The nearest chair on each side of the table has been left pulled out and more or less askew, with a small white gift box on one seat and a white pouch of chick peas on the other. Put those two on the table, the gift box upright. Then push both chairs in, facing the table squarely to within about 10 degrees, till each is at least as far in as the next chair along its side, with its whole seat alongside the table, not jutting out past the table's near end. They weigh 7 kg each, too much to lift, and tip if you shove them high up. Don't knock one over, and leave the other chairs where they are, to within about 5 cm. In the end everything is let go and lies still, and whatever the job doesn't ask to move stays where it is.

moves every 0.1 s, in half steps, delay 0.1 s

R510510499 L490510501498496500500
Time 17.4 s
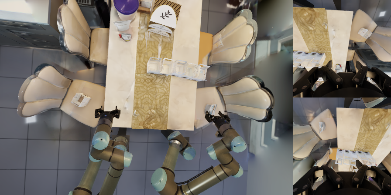C583 R644755225504587548400502506087 L468756236502587548400499505087

R518520497496502500500 L478520502496492498500
R544546493492502501500 L450546504492482497491
R563564489488504503500 L428564505489476493491
R591594485484504503495 L400592507485466491481
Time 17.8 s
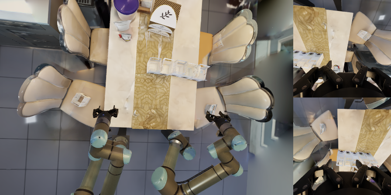C583 R651762224504589545400501507087 L461763237499589545400501496079

R603608482480506503495 L384606509483462489489
R615620480478506504492 L374616509481458489480
R615620480480508503500 L374616509481458489489
R615620480480506503494 L374614509481456491480
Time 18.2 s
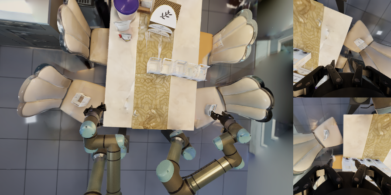C583 R670782221504594533401500510080 L439782238495594534405506471059

R613620480480506503500 L374616509481456489489
R615620480478506504495 L374616509481456489480
R615620480478508504500 L376616509481456489489
R615620480478506504494 L374612509481456489480
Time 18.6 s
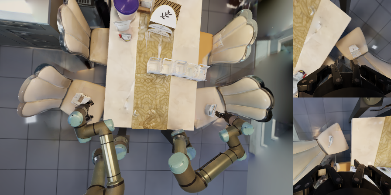C583 R691804217503598521401500515075 L416804240494598521417507445039

R613620480480506503500 L374612509481456489489
R613618480480506503494 L374614509481458489480
R615616480480508503500 L376614509481458489489
R599620483480506503495 L388618508481460491481
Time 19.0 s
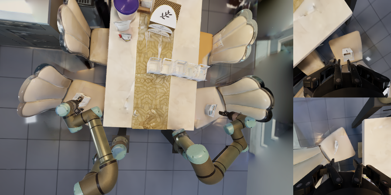C583 R712825213501600508402500519069 L394824241497600508435504424018

R583624486482506503500 L400622507483460491490
R552626492490504501500 L436626505490476495491
R534624496 L458626503496488498500
R512618497 L486620501
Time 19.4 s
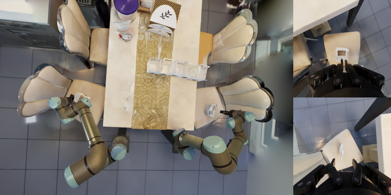C583 R723848212500600500402500521065 L380847243500600500449500414008

R504612498 L492618499
R500582498 L500586498
R500556498 L500560498
R500524500 L500526500
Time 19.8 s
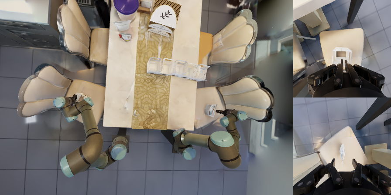C583 R724864211500600500402500521065 L379863243500600500450500414008

R498512500 L500514500
hold
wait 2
R500506500 L500516500500502500500
R500512500 L500532502
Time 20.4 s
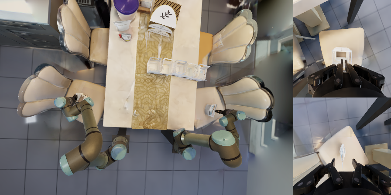C583 R724865211500600500402500521065 L379865243500600500450500414008

R500530498 L502566502500504498500
R500544498 L502590504500506498500
R500558498498502502500 L502600504
R500560498 L500592502
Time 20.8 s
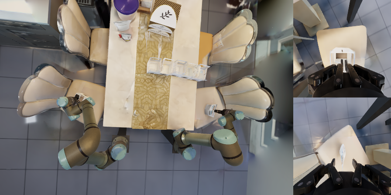C583 R724872211500600500402500521065 L379879243500600500447500415008

R500556498500502502495 L502582500500500500505
R500546500500500500495 L502578500500500500505
R500542498500500500488 L502570500500500500520
R500542498500500500493 L500564500500500500515
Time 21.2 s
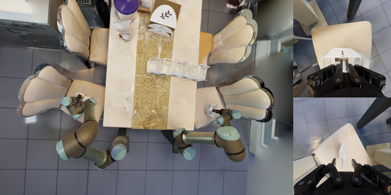C583 R724882211499600500403499522060 L380894243500600500447500415013

R500540500500500500487 L500560502500500500529
R500540500500500500493 L500560502500500500517
R500532500500500500490 L500552502500500500524
R502524500 L498544500500500500512
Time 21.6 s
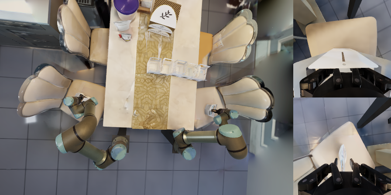C583 R724889211499600500403499522047 L380905243500600500447500415042

R500512500 L498524502500500500511
R502504500 L498510502
R502500500500500500483
R502500500500500500483
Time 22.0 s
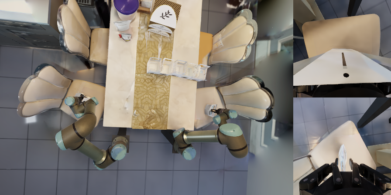C583 R723890211499600500403499522044 L380908243500600500447500415053

R502500500500500500460 L500500500500500500534
R502500500500500500471 L500500500500500500534
R500500498500500500473 L500500500500500500534
R500500498500500500488 L500500500500500500522
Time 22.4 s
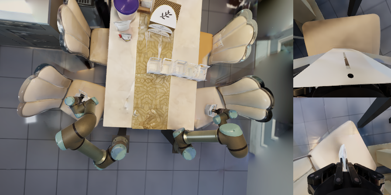C583 R724890211499600500403499522006 L380908243500600500447500415072

R500500500500500500495 L500500500500500500515
R500500500500500500495 L500500500500500500515
R500500500500500500495 L500500500500500500515
R500484500 L500486500500500500515
R500470500 L500470500500500500515
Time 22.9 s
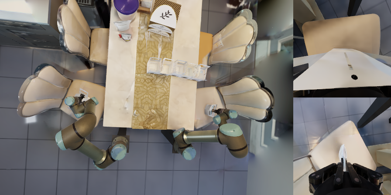C583 R723890211499600500403499522006 L380908243501600499447500415072

R500428500 L500428500502500500515
R500400500 L500398500502500500515
R502368502 L500368500502500500515
R504358502 L500358500500500500515
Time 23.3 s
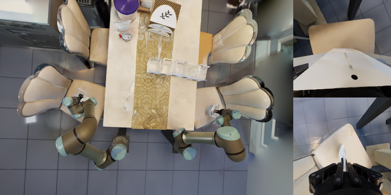C583 R723875211499600500403499522006 L380892243501600500447500415072

R498350502 L504352500500500500515
R492350503 L508352499500500500515
R478354504 L524354500500500500515
R466356506 L536354499500500500515
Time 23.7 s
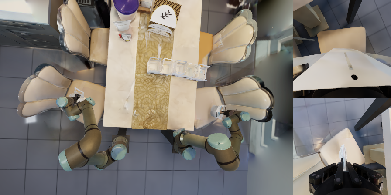C583 R722848211499600500403499522006 L381865243501600500447500415072

R454370505 L546368499500500500515
R452380508 L546380497502500502515
R464414505 L536416497502500502515
R476440504 L526442498500500500515
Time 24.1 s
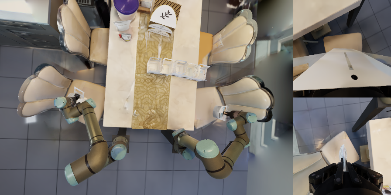C583 R714826212499600500403499522006 L389843242500600500447500415072

R490474503 L512476499500500500515
R494488502 L506486502500500500515
L500498502502500500515
L500500500500500500515
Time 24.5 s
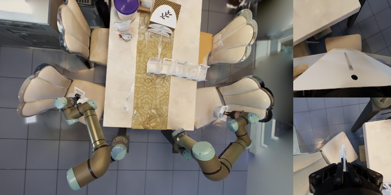C583 R712823212499600500403499522006 L391840242500600500447500415072

L500500500500500500515
L500500500500500500515
L500500500500500500515
L500500502500500500515
R486496501 L514496499500500500515
R472492502 L530492498500500500515
R434482505 L570482495500500500515
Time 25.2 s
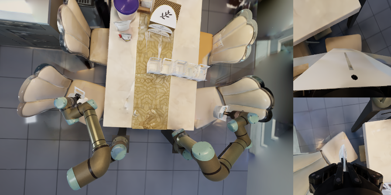C583 R710823212499600500403499522006 L393840242500600500447500415072

R404476507 L598476495500500500515
R366468510 L636468492500500500515
R350466511 L652466491500500500515
R336470512 L666470488500500500515
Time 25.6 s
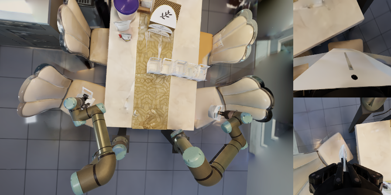C583 R689817214499600500403499522006 L415835241501600500447500415072

R336478512 L666478488500500500515
R334490512 L668488488500500500515
R334496512 L668494488500500500515
R342500510 L660498488500500500515
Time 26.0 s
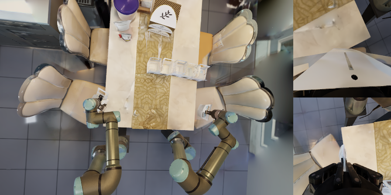C583 R659815216499600500403499522006 L445832239501600500447500415072

R350500509 L652500489500500500515
R386514506 L618512491500500500515
R416526506 L588524492500500500515
R462550503 L542548495500500500515
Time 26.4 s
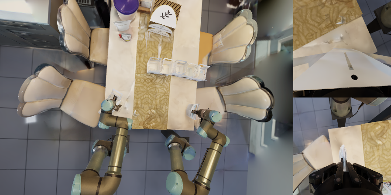C583 R636816218499600500403499522005 L468833237501600500447500415072

R482564501 L520564497500500500515
R498558500 L502558500500500500515
R500538500 L502538500500500500515
R500516500 L500516500500500500515
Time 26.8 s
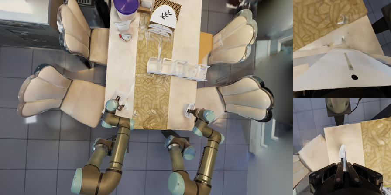C583 R634826218499600500403499522005 L471842237501600500447501415072

R500510498 L500510498500500500515
R502502500500500500539 L500502498500500500480
R502502500498500500539 L500502498500500500480
R502500500498500500539 L500500498500500500480
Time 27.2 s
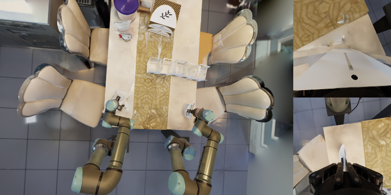C583 R634827218499600500402499522017 L471843237501600500447501415072

R500500500498500500526
R500500500500500500513 L500500500500500500495
hold
hold
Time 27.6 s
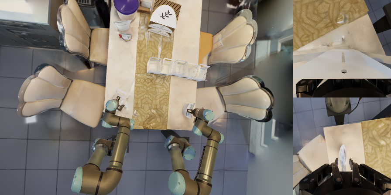C583 R634827218499600499402499522044 L471844237501600500447501415052

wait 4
R500486500 L500484500
R500472500 L500468500
R500438500 L500424502500500500493
R502416500 L500394502502500500493
R520416493504498500500 L500364502502500500487
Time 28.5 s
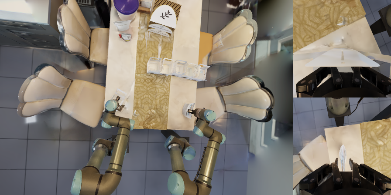C583 R634818218499600499402499522044 L471833237501600500447500415045

R535436485506498500500 L500360502502500500494
R572476471512496499500 L488378497502502500490
R596502463516494499500 L475404492
R630530446522492498505 L438454474510510503500
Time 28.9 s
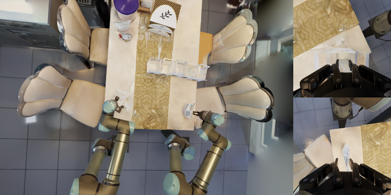C583 R645811214500600506402499520044 L469811236501600501446501416035

R644534441526490498505 L411486464517516507500
R656540434528490498507 L369524443525524510506
R656538434528490498500 L349534435527526510506
R656540434526490498500 L330542426529528512509
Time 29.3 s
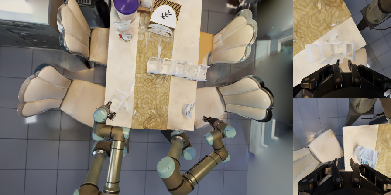C583 R673817202500597522401497513050 L448812227497599514436508424040

R658540434526490498500 L330540426531530512500
R658542434526490498500 L330542426531530512507
R658540434528492498500 L330544426531530512500
R658540436528490498507 L330544426529528512507
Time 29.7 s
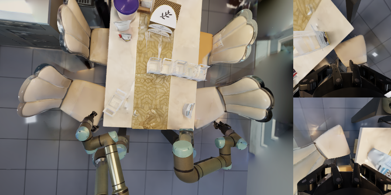C583 R701825190499592538400497507051 L417820214494594534422517440048

R658542436528490498507 L330544424529528512500
R656554440528490498509 L330546426529530512507
R652564447528490498500 L330548428529530512500
R645584455528490498500 L333560436531530512508
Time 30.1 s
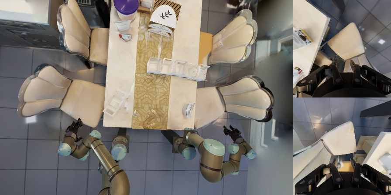C583 R730834179498584554400497500059 L386828201495586551411520459055

R640596464528488498500 L337572440531530512500
R626616475528490500500 L346596455533532512506
R619626483528490498500 L353610465531532514500
R602642495526490498500 L368632482531532514500
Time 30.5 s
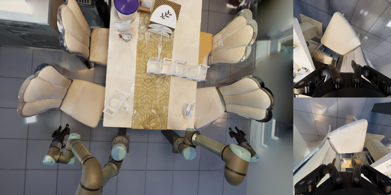C583 R754853174494573568400499493060 L358844192502573568404519481061

R592648501526490498500 L379644491529530514500
R581656510524490500500 L398658505529528510500
R575656515524492498500 L411664513529526510500
R571660517524492498505 L419670520527526510500
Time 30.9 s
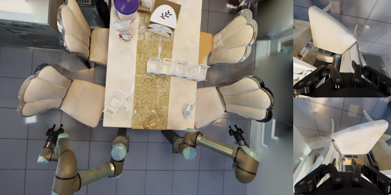C583 R770881175491562578401502487060 L338872192510560579401513502061

R572660519524492498505 L421672522527526512500
R571660517524490500505 L422672524527528510500
R572658519524490500500 L424670524527526510500
R571660517524490498500 L423670522527526510500
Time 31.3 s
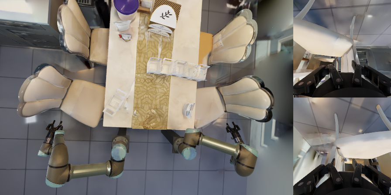C583 R783909178487549586402505482065 L324903196521547586402505521061

R572660519524492498500 L425670522527526510500
R560652524522492498500 L428668525527526512505
R549642533522492500500 L434662529527526512505
R520618549514494499500 L463638545519518509505
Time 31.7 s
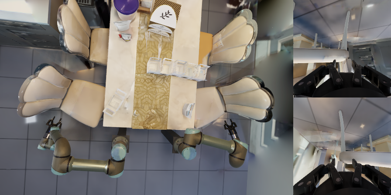C583 R795937181483537591403509478065 L310934201532534588407494537065

R501600562506498500500 L488614559510510505500
R477578574 L519592573
R476572576 L526580576
R476552560 L527558562
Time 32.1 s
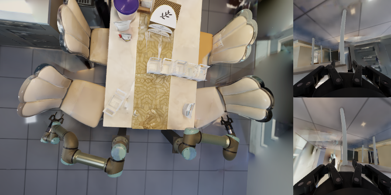C583 R794953193482535592403510477065 L311953213535531588409490540066

R483538543 L517540545
R491516521 L507518520
R495508510 L505506510
R496502502
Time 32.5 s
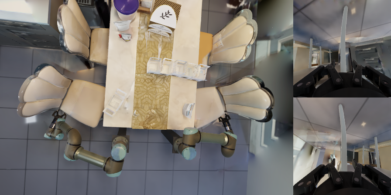C583 R792957198482534592403510477065 L314958218536531588409490540066

hold
L494496502
L496496502
L496496500
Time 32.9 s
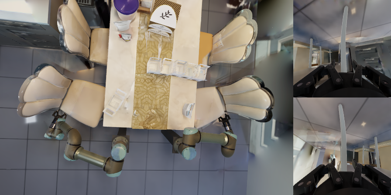C583 R792957198482534592403510477065 L313958219535531588409490540066

hold
hold
hold
hold
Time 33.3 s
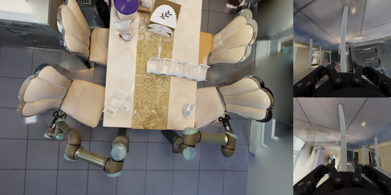C583 R792957199482534592403510477065 L313958218535531588409490540066

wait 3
R499504508 L503502508
R495508516 L505506518
R491514537500500500491 L513512537500500498490
R488520551502500500491 L522522551500502498490
R486522557502500502486 L526524554500502498484
R488520553500500500494 L524524552500500500493
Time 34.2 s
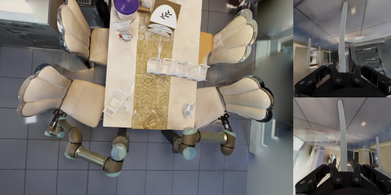C583 R789961207481534592403510477056 L315960226536531588409490541056

R493514539500500500492 L521520539500500498491
R494512531 L518516529
R497506514500500500493 L511510513500500498494
R500500506 L508506505
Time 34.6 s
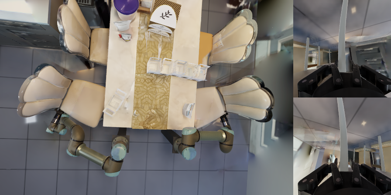C583 R788963213481534592403510477048 L318962232536531588409490541047

R500498500500500500490 L504504500500500500490
R504494500500500500493 L506504500500500500493
R504494500500500500488 L502500502500500500488
R502498500500500500493 L502500502500500500494
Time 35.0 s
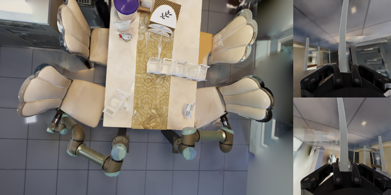C583 R788963213482534592403509477038 L318962232536531588409490540037

R502498500500500500488 L502500502500500500488
R500498500500500500493 L500500502500500500493
R498498500500500500484 L500498502500500500484
R498498498500498500488 L500498502500502500489
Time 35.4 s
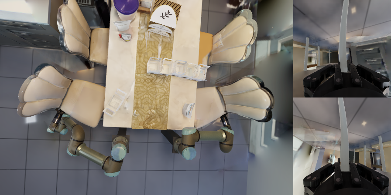C583 R789962213482534592403510477027 L318962232536531588409491540026

R498498498500498502473 L502498502500502500474
R498500498500500502473 L500498502500500500474
R498500500500500502474 L500498502500500500474
hold
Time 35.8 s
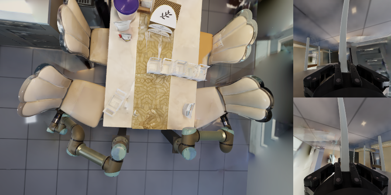C583 R788962213482534592403510477026 L319962232536531588409491540026

hold
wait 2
L502498500
R494500498 L504498500
R490502497 L510498497
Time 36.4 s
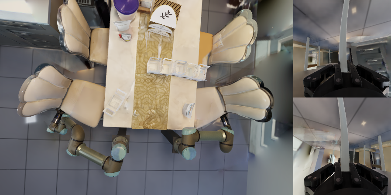C583 R788962213481534592403510477025 L319962232536531588409491541026

R484502495 L514500495
R475502494 L523502492
R465502491 L529504490500498500490
R459504491 L535504489
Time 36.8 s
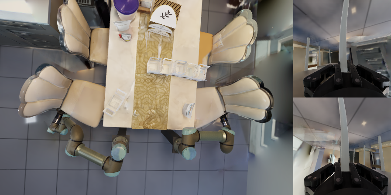C583 R785962211482534592403510477025 L321962230536531588409490540026

R461502493 L535504489500498498490
R463502493 L535504489
R463502491 L537504489500498498490
R461502491 L537504489
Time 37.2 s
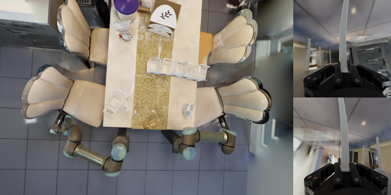C583 R780962209482534592403510477025 L327962228534531589409490539026

R461502491 L537504489
R469502494 L527504492500498498490
R470502496 L530504494
R468502496 L532504494
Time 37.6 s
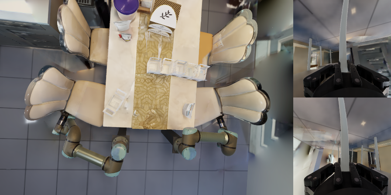C583 R776962208482534592403510477025 L331962227533532589408490538026

R459502493 L539504491
R459502493 L539504491502498498490
R459502493 L540506493
R460502495 L542504493
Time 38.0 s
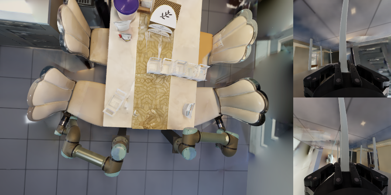C583 R770962206482534592403510477025 L337962225532531590408489537026

R460502495 L541506491
R460502495 L543506491500498498490
R468502496 L532506496
R468502496 L534506496
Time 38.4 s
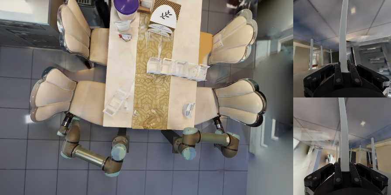C583 R764962205482534592403510477025 L342962223531531590407489535026

R466502497 L536506497
R458502495 L546506495
R458502495 L544506497500500496490
R458502495 L544506497
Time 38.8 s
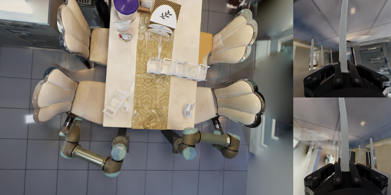C583 R760962204482534592403510477025 L347961222530531590407489535026

R458502497 L544506497498498496490
R458502497 L546504497
R458502497 L546504497
R466502497 L536504497
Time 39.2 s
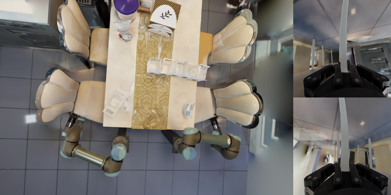C583 R754962203482534592403511477025 L353961221529531590407490534026

R466502499 L534504499500500498490
R464502499 L536504501
R456502497 L544504501502498498490
R456502497 L546504501
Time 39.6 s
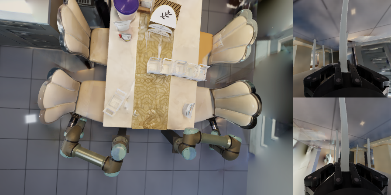C583 R749961202482534592403511477025 L357961221529531591406489533025

R456502497 L544504501
R456502499 L546504501500500498490
R454502499 L546504501
R454502499 L546506501500498498490
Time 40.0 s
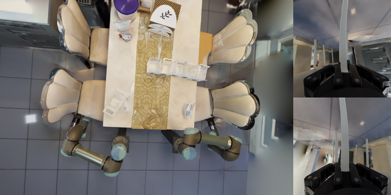C583 R744961201482534592403511477025 L363961221527531591406489532025

R464500501 L536506501
R464500501 L536504503
R462500501 L540504503
R456500501 L548504504
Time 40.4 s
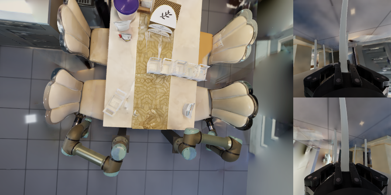C583 R739961200482534592403510477024 L368961221526531591406489531025

R456500501 L546504505500498498490
R456500501 L544504503
R456500501 L544504503
R456500501 L546504503
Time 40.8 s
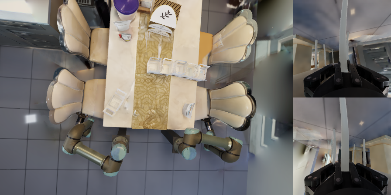C583 R733961200482534592403511477024 L374961221525531592405489530025

R456500501 L546504505
R464500501 L538504503
R466500502 L538504503500500496490
R464500503 L538504503
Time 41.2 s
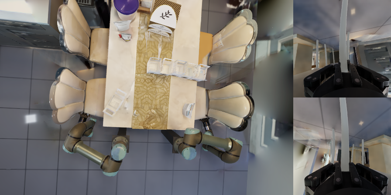C583 R728961200482534592403511477024 L379961222525531592405489529025

R456500503 L547504507500498496490
R456500503 L547504507
R456502505 L549504506
R454502505 L549504506
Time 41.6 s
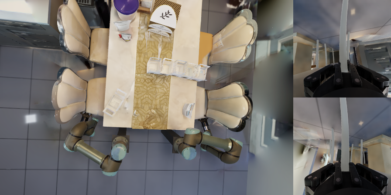C583 R722961200482534592403511477024 L384961223523531592405490528025

R454502505 L551502508500500498490
R458500505 L536502505
R472504504500500502516 L526506502500500498515
R480506503500500502516 L516508501502500498515
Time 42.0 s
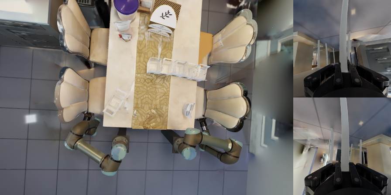C583 R718961200482534592403511477024 L389961224523531592404490527024

R488508495500500502531 L511510491502502498530
R493506486500498504525 L505508484500502498525
R502504474500498502531 L496506472498500500530
R508504467500500500523 L492504471498498500519
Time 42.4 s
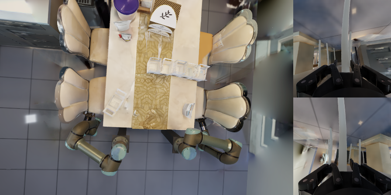C583 R716962198481534592403509477054 L390962222524531592405490528055

R509504465500500498516 L492506467500498500515
R511502465500500498506 L492506467
R511502465 L492504467
R511502465 L492504467
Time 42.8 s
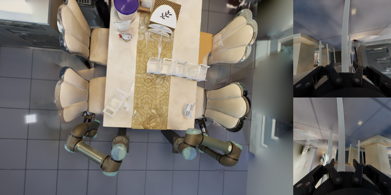C583 R717963193481534592403510476070 L389963216523531592404490527070

R511502465 L492504467
R512500467 L494504466
R510496475 L496500474
R515458453 L491464455
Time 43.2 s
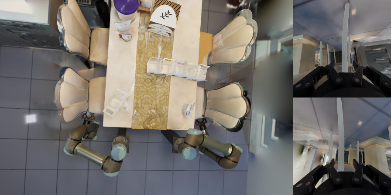C583 R718963187481534592403510476070 L388963211523530592404490527070

R517422429 L483426431
R516432439 L484436443
R508472473 L492472475
R504498498
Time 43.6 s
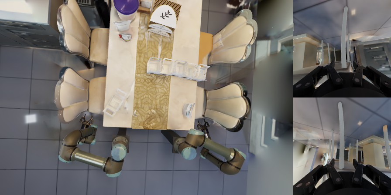C583 R720953179481534592403510476070 L385954202523530592404490527070

R502496500 L506500498
R500500500 L500500500
hold
hold
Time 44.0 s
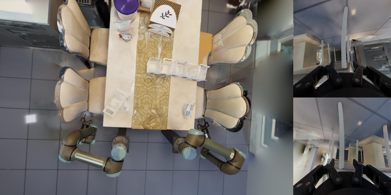C583 R720953179481534592403510476070 L385954202523530592404490527070

hold
hold
hold
hold
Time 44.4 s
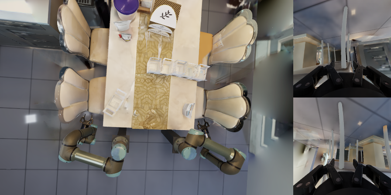C583 R720953179481534592403510476070 L385954202523530592404490527070

hold
hold
hold
hold
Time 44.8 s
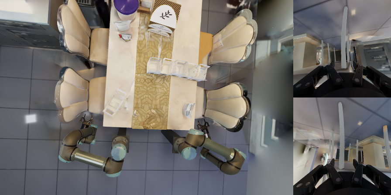C583 R720953179481534592403510476070 L385954202523531592404490527070

hold
hold
hold
hold
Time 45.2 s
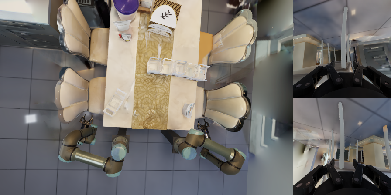C583 R720953179481534592403510476070 L385954202523531592404490527070

done
